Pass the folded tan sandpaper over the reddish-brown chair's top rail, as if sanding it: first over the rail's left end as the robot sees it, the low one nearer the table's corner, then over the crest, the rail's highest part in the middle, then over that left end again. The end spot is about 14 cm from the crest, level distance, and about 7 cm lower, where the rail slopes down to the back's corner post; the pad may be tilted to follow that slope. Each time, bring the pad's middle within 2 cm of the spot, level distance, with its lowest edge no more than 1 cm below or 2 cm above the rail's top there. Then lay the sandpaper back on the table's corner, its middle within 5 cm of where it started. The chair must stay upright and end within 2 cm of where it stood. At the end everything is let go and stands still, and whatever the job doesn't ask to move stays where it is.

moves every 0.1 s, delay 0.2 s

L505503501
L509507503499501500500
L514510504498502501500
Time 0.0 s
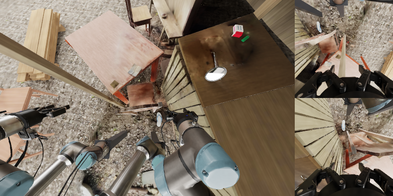C577 R537620261504588547400502503088 L372620266503587549400501503087

L517512505498502501500
L519514505498502501500
L519514505498502501500
L520514505498502501500
L519514505498502500500
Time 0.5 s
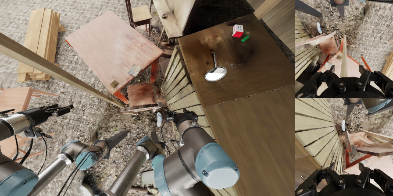C577 R537620261504588547400502503088 L376623267503588547400501504087

L519514506497503501500
L519515507497503501500
L519515507497503501500
L519515508497503501500
L518515508497503501500
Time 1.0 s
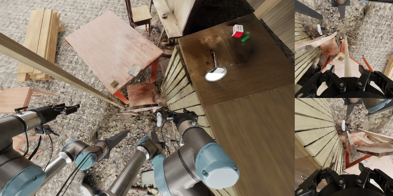C577 R537620261504588547400502503088 L382627269503589545400500507087

L518515508497503501500
L518515508497503501500
L518515507497503501500
L518515508497504501500
L517515509497504501500
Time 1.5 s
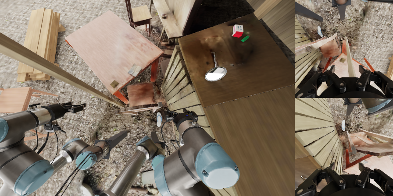C577 R537620261504588547400502503088 L387631271504591542401499510087

L517516509496504501500
L517516510496504501500
L517516510496504501500
L517516510496504501500
L517516510496504501500
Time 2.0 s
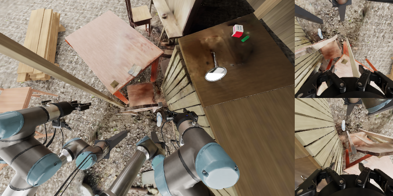C577 R537620261504588547400502503088 L392636274504592538401498514087

L516515510496504501500
L516515510496504501500
L516514511496505501500
L515515512496505501500
L515515512496505501500
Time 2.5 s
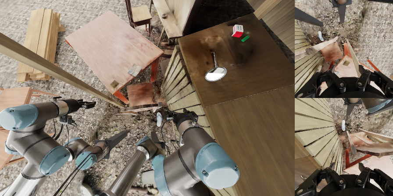C577 R537620261504588547400502503088 L397641277504594534402498518087

L515515513496505501500
L515515513496504501500
L514515513496504501500
L514515512497504501500
L513515513496505501500
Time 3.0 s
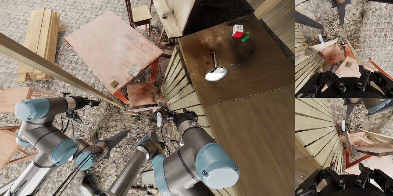C577 R537620261504588547400502503088 L401646280504595530403497523087

L513515513496505501500
L512516514496505501500
L512516514496505501500
L511516515496505501500
L511516515496505501500
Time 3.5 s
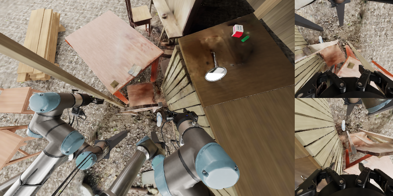C577 R537620261504588547400502503088 L405650283505597526404497527087

L511516515496505501500
L511515514496504501500
L510515515496504501500
L509516515496504501500
L509516516496504501500
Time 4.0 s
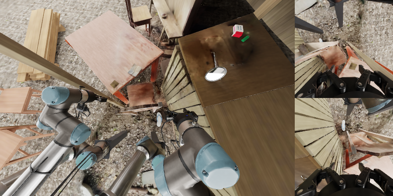C577 R537620261504588547400502503088 L408656288504598521406497533087

L508516516496505501500
L508516516496505502500
L508516516496505502500
L508517516495505502500
L508516516495505501500
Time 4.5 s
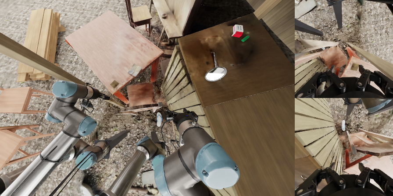C577 R537620261504588547400502503088 L411661292504599516407497537087

L507517516495504501500
L506516516496504501500
L505517517496504501500
L504517517496504501500
L504517518496505501500
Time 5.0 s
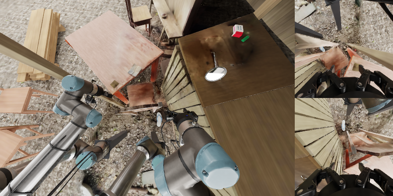C577 R537620261504588547400502503088 L413666297503599511409498541087

L504517518496505501500
L504517518496505501500
L504516517496504501500
L503516517496504501500
L503516517496504501500
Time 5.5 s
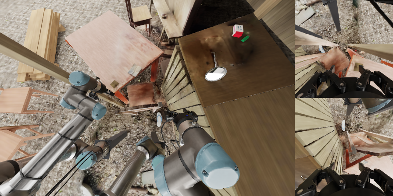C577 R537620261504588547400502503088 L414672302502600507411499546087

L502517517496504501500
L501517517496504501500
L501517517496504502500
L501517518496504502500
L501517518496504502500
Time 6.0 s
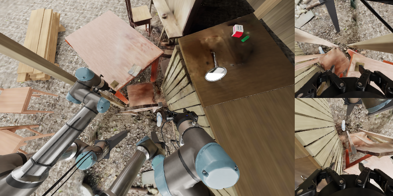C577 R537620261504588547400502503088 L415677307501600502413500550087

L500517517496504501500
L499517517496504501500
L499517517496504501500
L498517517497504501500
L498517518497504501500
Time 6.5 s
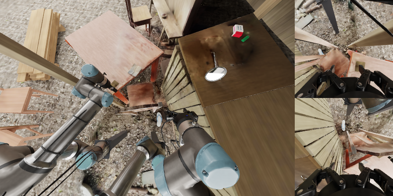C577 R537620261504588547400502503088 L415682312499600498415500553087

L497517518497504501500
L497517518497503501500
L497517518497503501500
L497516517497503501500
L496516517497503501500
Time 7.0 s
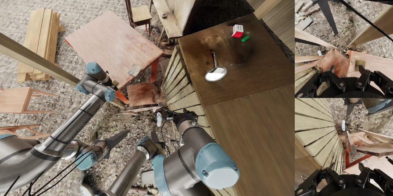C577 R537620261504588547400502503088 L414687317498600495418501557087

L495516517497503501500
L494517517497503501500
L494517517497503501500
L493517517497503501500
L493517517497503501500
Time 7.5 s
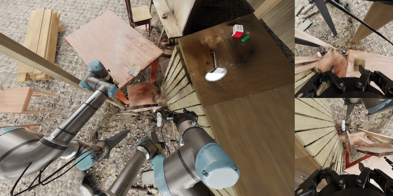C577 R537620261504588547400502503088 L413692322497600491419502559087

L493517517498502500500
L493516517498502500500
L492516517
L492516516
L491517516
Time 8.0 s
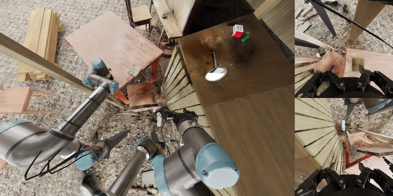C577 R537620261504588547400502503088 L411697326496599489421503561087

L491517516499501500500
L490517516
L490517516
L490516516
L490516516
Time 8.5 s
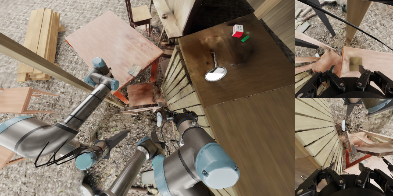C577 R537620261504588547400502503088 L409702331495599488422504562087

L490515515
L490514514
L490512512
L490511511
L491510510
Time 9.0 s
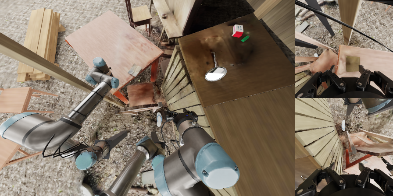C577 R537620261504588547400502503088 L406707336495599487422504562087

L492509509
L493508508
L494507507
L494507507
L495506506
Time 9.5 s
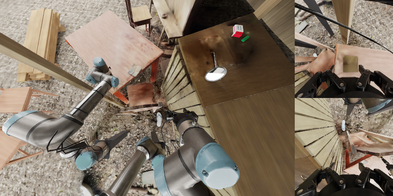C577 R537620261504588547400502503088 L403710338495599487422504562087

L495505506
L495505505
L496504505
L496504504
L497503504
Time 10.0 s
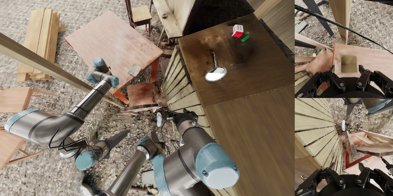C577 R537620261504588547400502503088 L402712340495599487422504562087

L497503504
L497503504
L497503504
L497503504
L497503503
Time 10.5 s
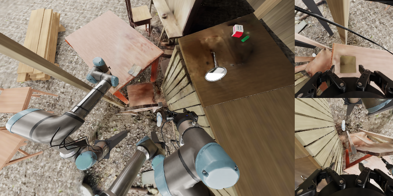C577 R537620261504588547400502503088 L401713341495599487422504562087

L497503503
L497503503
L498502503
L498502504
L498502503
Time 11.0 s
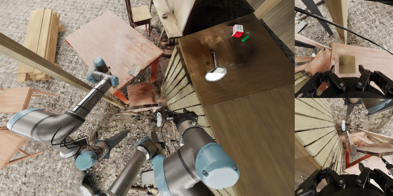C577 R537620261504588547400502503088 L400714341495599487422504562087

L498502503
L498501502
L499501502
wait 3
L499504501
L499508500
L499511500
L499513499
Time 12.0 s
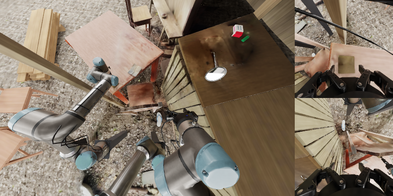C577 R537620261504588547400502503088 L400715342495599487422504562087

L499514498
L499513498
L499512498
L499511498
L499510498
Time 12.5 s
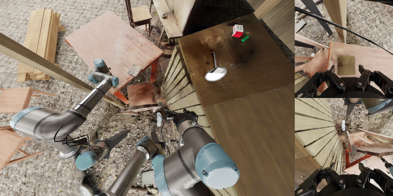C577 R537620261504588547400502503088 L399718342495599488422504562087

L499509498
L499509498
L500508499
L500507499
L500506499
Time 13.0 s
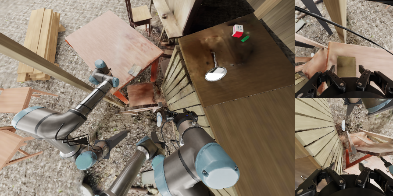C577 R537620261504588547400502503088 L399721342495599488422504562087

L500506499
L499505499
L499505498
L499505498
L499505498
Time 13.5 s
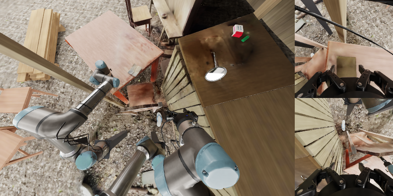C577 R537620261504588547400502503088 L399722342495599488422504562087

L500505499
L500505499
L500505499
L500505499
L500505499
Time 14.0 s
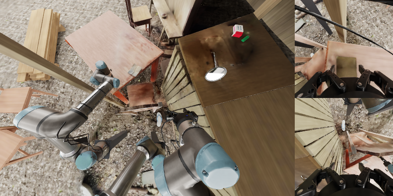C577 R537620261504588547400502503088 L399724341495599488422504562087

L500504499
L500503499
L500502499
hold
hold
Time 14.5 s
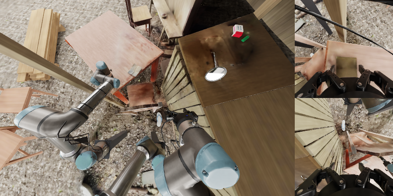C577 R537620261504588547400502503088 L399725341495599488422504562087

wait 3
L500500500500499501460
L500500500500499501460
L500500500500499500460
hold
L500500500500500500460
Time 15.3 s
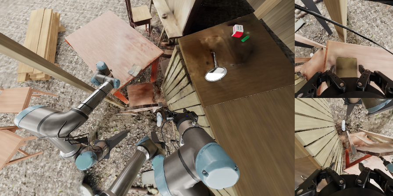C577 R537620261504588547400502503088 L399725341495599488422504562082

L500497499500500500460
L500498499500500500460
L500498499500500500460
L500498499
L500498500
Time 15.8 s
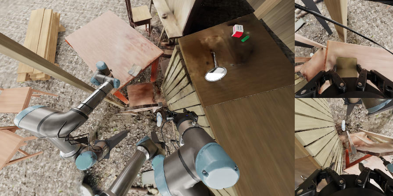C577 R537620261504588547400502503088 L399725341495599488421504562074

L500498500
L500498500
L500498500
L500498500
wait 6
L502495499
L504489497
L506484496
L508480495
L508479494
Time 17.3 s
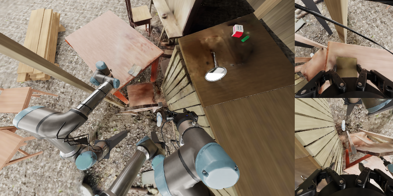C577 R537620261504588547400502503088 L399723341495599488421504562075

L508478493
L509478493
L509478493
L509478492
L509479491
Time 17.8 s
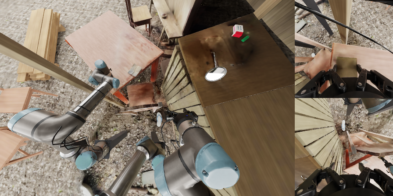C577 R537620261504588547400502503088 L402717339495599488421504562075

L509479491
L509479490
L509479490
L509479490
L509479490
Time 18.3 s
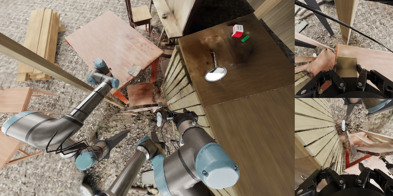C577 R537620261504588547400502503088 L404711337495599488421504562075

L509479490
L509479489
L509480489
L509480488
L510480488
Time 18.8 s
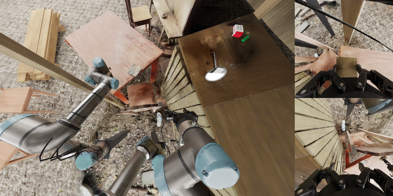C577 R537620261504588547400502503088 L407704333495599488421504562075

L510480488
L510480487
L510481487
L509481487
L509481487500501499490
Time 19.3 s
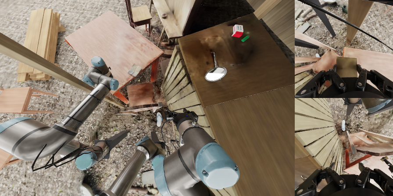C577 R537620261504588547400502503088 L409699330495599488421504562075

L509481487500502499490
L510481487501503498490
L510481487501504498490
L510482487501504498490
L510482486501504498490
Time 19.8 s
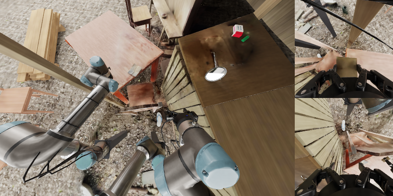C577 R537620261504588547400502503088 L412693327495599488422504562075

L510482486501504498490
L510482486501504498490
L510482486502505497490
L510482486502506497490
L510482485502506497490
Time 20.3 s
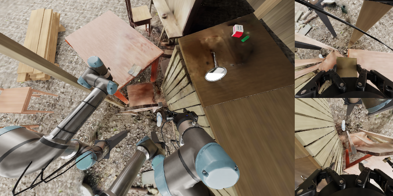C577 R537620261504588547400502503088 L415687322497599489425505566075

L510482486503506496490
L510483485503506496490
L510483485503506496490
L510483485503506496490
L510483485502506496490
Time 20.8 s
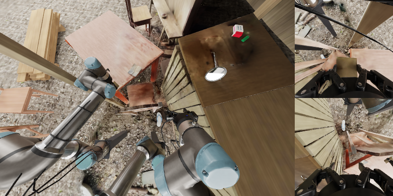C577 R537620261504588547400502503088 L418681318500600492429506570075

L511483485502507496490
L511483485503507496490
L511483485503507496490
L511483485503507496490
L510484485503508496490
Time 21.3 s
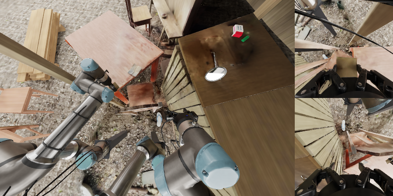C577 R537620261504588547400502503088 L420676314503600494434507574075

L510484484503508496490
L510484484503508496490
L510486486503507496490
L510486486503507496490
L510486485503507496490
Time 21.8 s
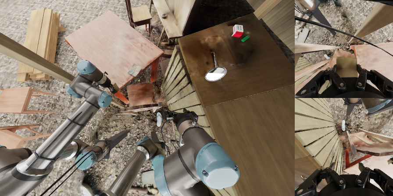C577 R537620261504588547400502503088 L424671309507600497440507580075

L510485485503507495490
L510485484503507495490
L510485483503508495490
L511485483503508495490
L511485483503508496490
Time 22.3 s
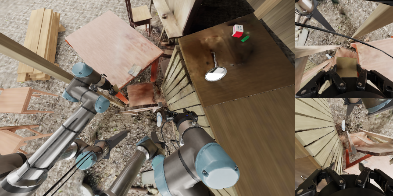C577 R537620261504588547400502503088 L426667305511599499446507584075

L509488487503506496490
L509489486503506497490
L509489486503506496490
L509488484503507496490
L510487483503507496490
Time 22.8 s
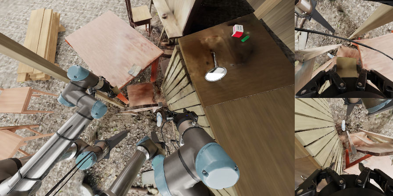C577 R537620261504588547400502503088 L429662299516599501453506588075

L510487482503508496490
L511487482503508496490
L511487482503508496490
L510489484502507496490
L509489484502506496490
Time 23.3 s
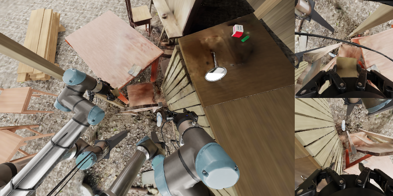C577 R537620261504588547400502503088 L432658294520598503460505592075

L509489483502506496490
L510489482503506496490
L510489481503506496490
L511489481503507496490
L511490480503507496490
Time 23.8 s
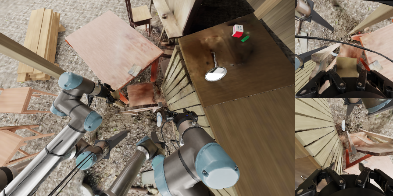C577 R537620261504588547400502503088 L435655289524597504466505594075

L511490480503507496490
L511490480503507496490
L510491480502506497490
L510492479502506497490
L510493479502505497490
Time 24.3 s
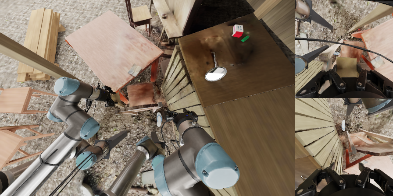C577 R537620261504588547400502503088 L438652283529596505473503596075

L510494478502505497490
L510495478502505497490
L510495478502505497490
L510495478502505497490
L510495478502505497490
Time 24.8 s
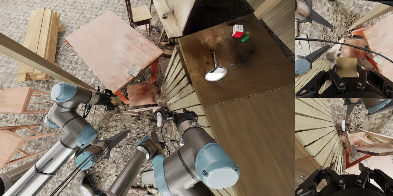C577 R537620261504588547400502503088 L441650277532595506478502598075

L508496483501504498490
L507500484501502498490
L506503486
L505505486
L504507487
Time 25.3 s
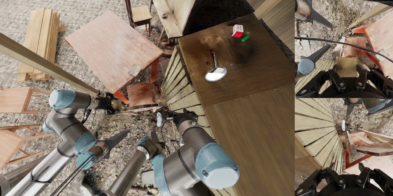C577 R537620261504588547400502503088 L443648271534594506483500598075

L504507488
L503507489
L503506490
L503505490
L503505491
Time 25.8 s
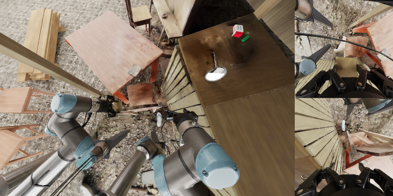C577 R537620261504588547400502503088 L444650267535593506483500598075

L502504492
L502504493
L502504494
L502504495500501500490
L502503495
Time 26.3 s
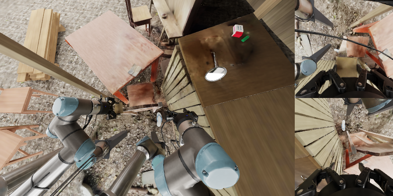C577 R537620261504588547400502503088 L445651264535593506483500598075

L502503496
L501503496
L501503496
L501502496
L501502497
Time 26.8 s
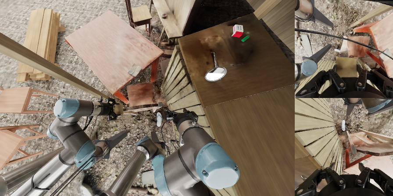C577 R537620261504588547400502503088 L445652263535593506483500599075

L501502497
L501502497
L501502497
L502503496
L502503496
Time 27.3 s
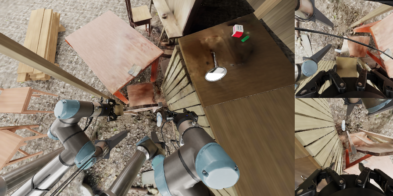C577 R537620261504588547400502503088 L445653262535593506483500599075

L501502497
L501502498
hold
hold
hold
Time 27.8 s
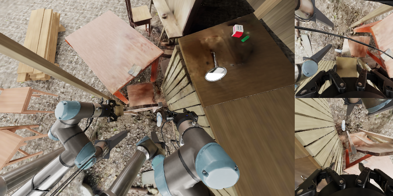C577 R537620261504588547400502503088 L446653261535593506483500599075

L506498501
L512496502
L517494503
L518493503
L519491503
L519489503
L519487504
L519486504
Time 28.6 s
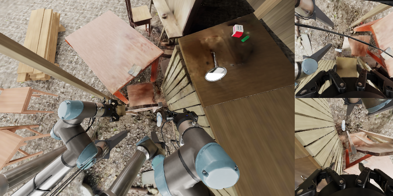C577 R537620261504588547400502503088 L450652261535593506483500599075

L515488503
L516488503
L517488503500500501490
L519488504
L520488504500500502490
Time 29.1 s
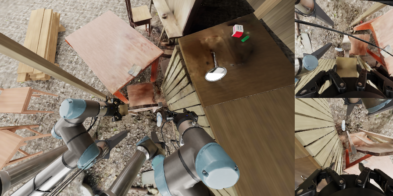C577 R537620261504588547400502503088 L455648262535593506483500599075

L521487504
L516490503
L516491503499500504490
L517492503499500506490
L519492504499500508490
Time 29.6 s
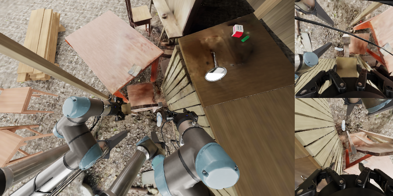C577 R537620261504588547400502503088 L461645263534594506483500599075

L521492504498500509490
L521492504498500509490
L522493504498500510490
L522494504498500512490
L519495504498500512490
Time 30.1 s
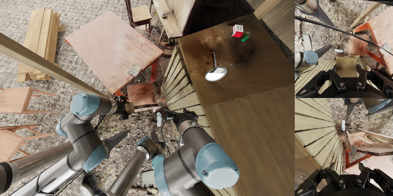C577 R537620261504588547400502503088 L466643264526596504483500599075

L519496504498500513490
L520496504498500514490
L518497503498500513490
L519498503498500513490
L520499503498500513490
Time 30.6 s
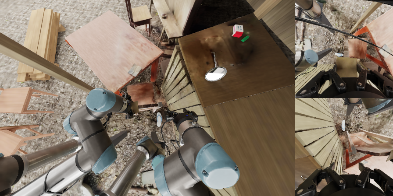C577 R537620261504588547400502503088 L472641265514599502483500599075

L521500504498500513490
L522501504497500513490
L523501504497500513490
L512501502498500507490
L501500500500500500490
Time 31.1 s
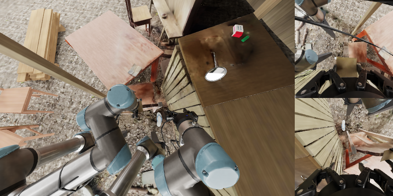C577 R537620261504588547400502503088 L478641266500600500483500599075

L490500499501500494490
L483499498502500490490
L479498497502500488490
L478499497502500487490
L478501496503500486490
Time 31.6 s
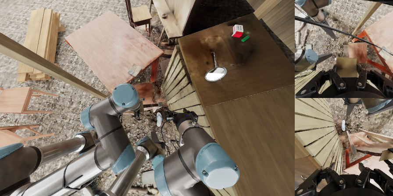C577 R537620261504588547400502503088 L479641266500600500483500599075

L481502497502500487490
L480502497503500486490
L480503497503500486490
L482502497502500487490
L481504497502500488490
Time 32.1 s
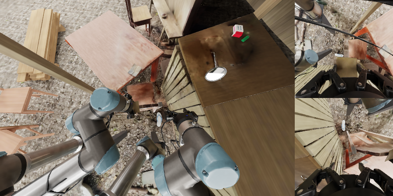C577 R537620261504588547400502503088 L473641265514599502483500599075

L481505497502500489490
L479506497502500490490
L478507496502500490490
L479508496501500491490
L479509496501501493490
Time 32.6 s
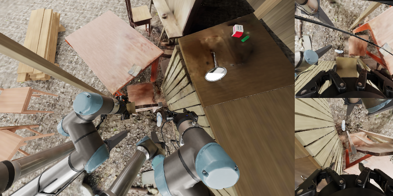C577 R537620261504588547400502503088 L467642264526596505483500599075

L479510497501501495490
L479511497501500496490
L479511497501500497490
L479511497
L483509497
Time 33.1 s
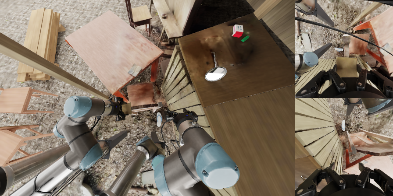C577 R537620261504588547400502503088 L460645263533594506484500599075

L485509497
L486509498
L487510498
L488510498
L489509498
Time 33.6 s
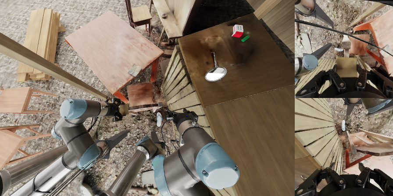C577 R537620261504588547400502503088 L455648262534594506483500599075

L489508498
L490507499
L491506499
L492505499
L493504499
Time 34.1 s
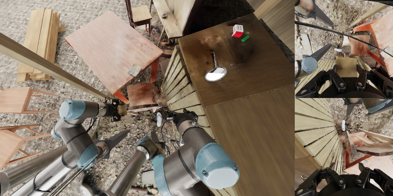C577 R537620261504588547400502503088 L452651262534594506483500599075

L493503499
L493503499
L494503499
L494502499
L495502500
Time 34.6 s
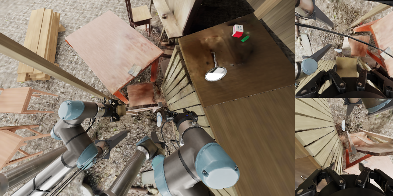C577 R537620261504588547400502503088 L450652261534594506483500599075

L495502500
L495501500
L495501500
L496501499
L496501499
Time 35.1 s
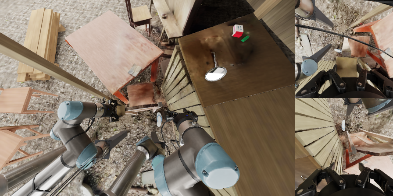C577 R537620261504588547400502503088 L448653261534594506483500599075

L496502499
L496502499
L496502500
L496501500
L496501500
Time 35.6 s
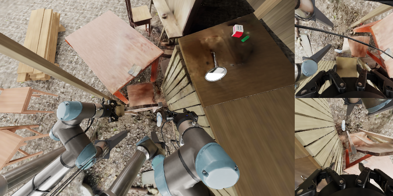C577 R537620261504588547400502503088 L447653261534594506483500599075

L497501500
L498501500
hold
hold
hold
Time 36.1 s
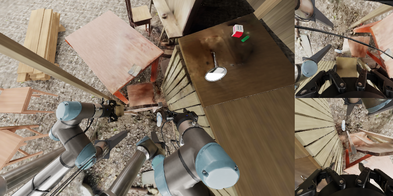C577 R537620261504588547400502503088 L446653261534594506483500599075

hold
L498497505
L496494510
L495491515
L494489518
L494489520
L494489521
L494488521499499500490
L494489520
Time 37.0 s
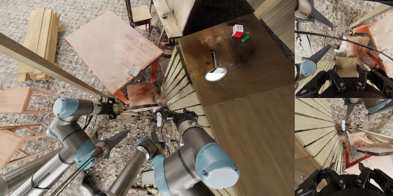C577 R537620261504588547400502503088 L445651265534594506484500599075

L493493520499498500490
L493497521499497501490
L492501521498496502490
L491503522498496502490
L491504522498496503490
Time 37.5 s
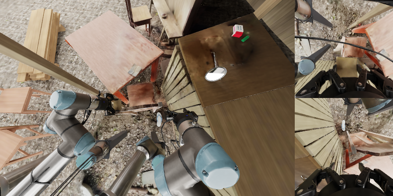C577 R537620261504588547400502503088 L443649270534594506482500598075

L490504522498496503490
L490505523498495503490
L490505523498495503490
L490506522498495503490
L490508522498494504490
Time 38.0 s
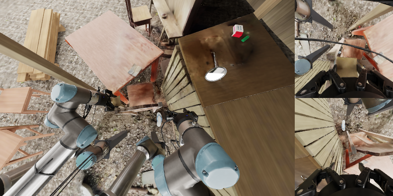C577 R537620261504588547400502503088 L440650278532595505478502597075

L490509521498494504490
L490510521497493504490
L490510521497493504490
L490511520497493504490
L490511520497493504490
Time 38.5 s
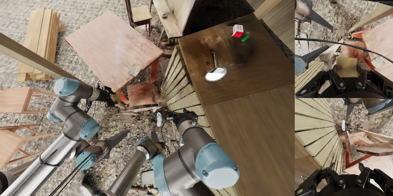C577 R537620261504588547400502503088 L437653284528596505472503596075

L490511520497493504490
L490511520497493504490
L490512520497493504490
L490512519497493504490
L490513519497492505490
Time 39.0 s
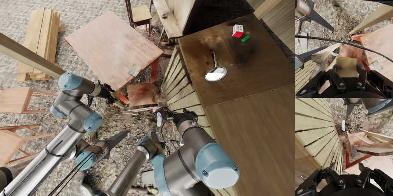C577 R537620261504588547400502503088 L434656290524597504465505594075

L490513519497492505490
L490513519497492505490
L490514519497492505490
L492511516497493504490
L492512515497493504490
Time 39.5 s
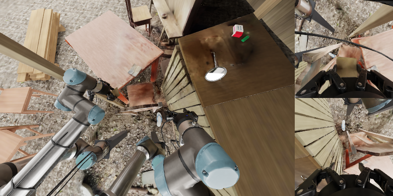C577 R537620261504588547400502503088 L431660296519598502458506590075

L492512515497493504490
L491513516497493504490
L491514517497493504490
L490515517497492505490
L490515517497492505490
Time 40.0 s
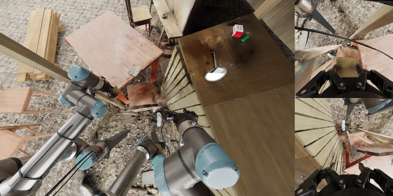C577 R537620261504588547400502503088 L428664300515599500451507587075

L490515517497492505490
L492512514498494504490
L492512514498494504490
L492513514497494504490
L492514515497493504490
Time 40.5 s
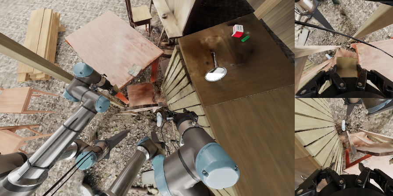C577 R537620261504588547400502503088 L425668305510599499444507583075

L491515515497493504490
L491516516497492504490
L491516516497492504490
L490516516497492504490
L491514515497493504490
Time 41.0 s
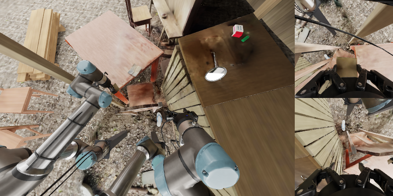C577 R537620261504588547400502503088 L423672309506600496438507578075

L491515514497494504490
L492515514497494504490
L491516514498494504490
L491517515498494504490
L491517515498494504490
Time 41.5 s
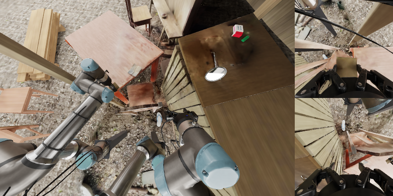C577 R537620261504588547400502503088 L420677314503600494433507574075

L491517515498494504490
L491517515497494504490
L491518515497494504490
L493514512498495503490
L493514512498496502490
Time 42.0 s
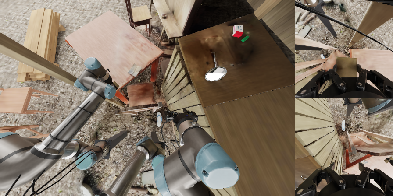C577 R537620261504588547400502503088 L417682318499600491428506569075

L492514512499496502490
L492516513499496502490
L491517513499496502490
L491518514499496502490
L491518514499497502490
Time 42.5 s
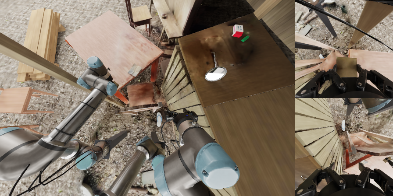C577 R537620261504588547400502503087 L415687322497599489425505566075

L491519514498497502490
L491519515498497502490
L493515512499497502490
L493515511
L493515510
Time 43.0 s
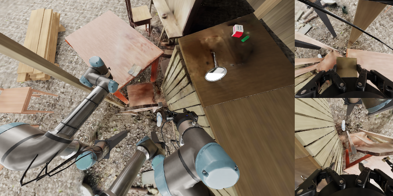C577 R537620261504588547400502503087 L412692326496599488423505563075

L493517511
L492518512
L492519513
L492519513
L491520513
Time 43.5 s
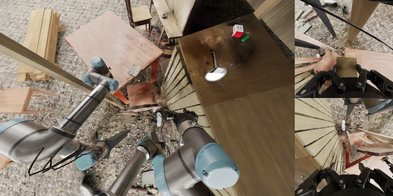C577 R537620261504588547400502503087 L410697329495599487422504562075

L491520513
L493516510
L494516510
L494516510
L493518510
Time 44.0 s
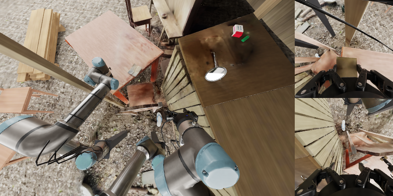C577 R537620261504588547400502503087 L408703332495599487421504562075

L492519510
L492520511
L492521511
L492521511
L492521511
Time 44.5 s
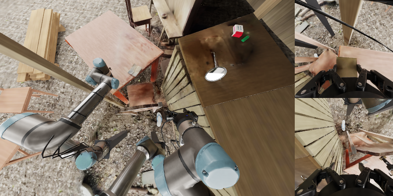C577 R537620261504588547400502503087 L405708335495599487421504562075

L493517509
L494516507
L494515506
L495515506
L495515506
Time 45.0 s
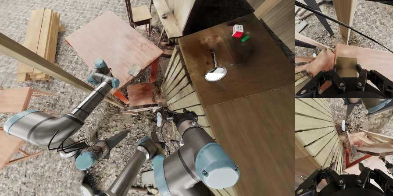C577 R537620261504588547400502503087 L403714337495599487421504562075

L495514505
L496513505
L496512504
L496511504
L497510504
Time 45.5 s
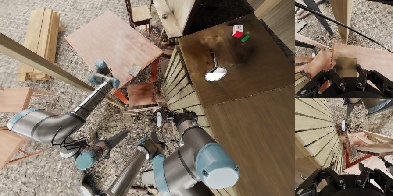C577 R537620261504588547400502503087 L402718339495599487421504562075

L497509504
L498508503
L498507503
L498507503
L498506503
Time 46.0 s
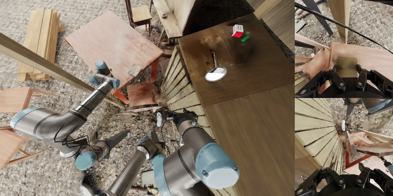C577 R537620261504588547400502503087 L401721340495599487421504562075

L498506503
L498505502
L499505502
L499504502
L499504502
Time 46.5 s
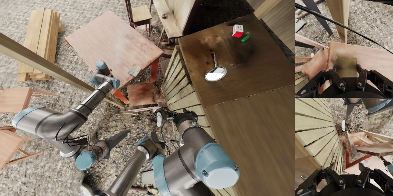C577 R537620261504588547400502503087 L400722340495599487421504562075

L499504502
L499504502
L499504502
L499504502
L499504502
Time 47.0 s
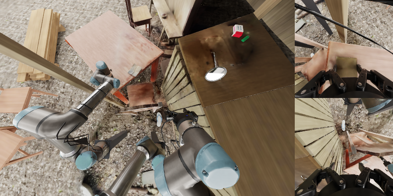C577 R537620261504588547400502503087 L400723341495599487421504562075

L499504502
L499503502
L499502502
L499502501
L500501501
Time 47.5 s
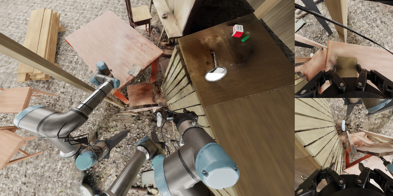C577 R537620261504588547400502503087 L399725341495599487421504562075

L500499501500500500514
L500497501500500500513
L500491501500500500513
L500486501500500500513
L500481502500500500513
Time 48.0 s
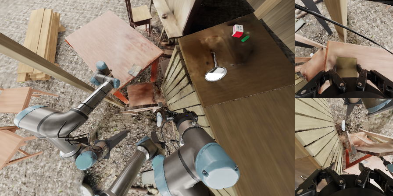C577 R537620261504588547400502503087 L399725341495599487421504562075

L501476502
L501475502
L501478502
L501478503
L502477504
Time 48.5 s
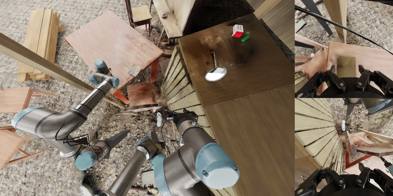C577 R537620261504588547400502503087 L399720342495599487421504562087

L503476505
L504475506
L504475506
L504475506
L505475506
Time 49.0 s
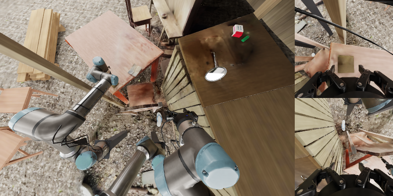C577 R537620261504588547400502503087 L399713343495599487421504562087

L504480505
L504486503
L503491502
L502495501
L502496501
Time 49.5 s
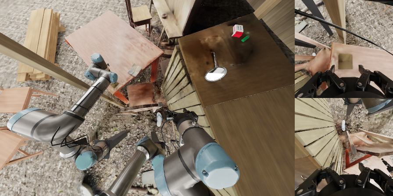C577 R537620261504588547400502503087 L400707344495599487422504562087

L502497500
L502498500
L502498500
L502498500
L502498500
L502498500
L502498500
L502498500
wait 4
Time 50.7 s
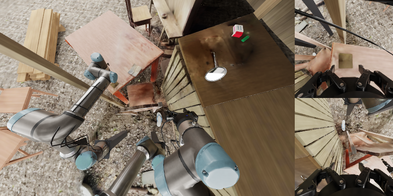C577 R537620261504588547400502503087 L401706345495599487421504562087

hold
hold
hold
hold
hold
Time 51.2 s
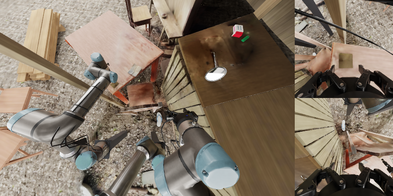C577 R537620261504588547400502503087 L401706345495599487421504562087

hold
hold
hold
hold
hold
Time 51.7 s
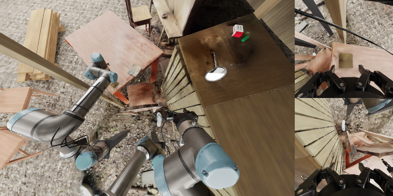C577 R537620261504588547400502503087 L401706345495599487421504562087

hold
hold
hold
hold
hold
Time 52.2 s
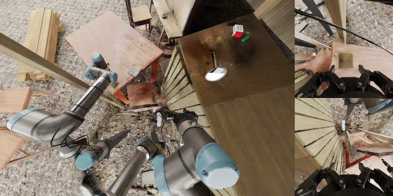C577 R537620261504588547400502503087 L401706345495599487422504562087

done
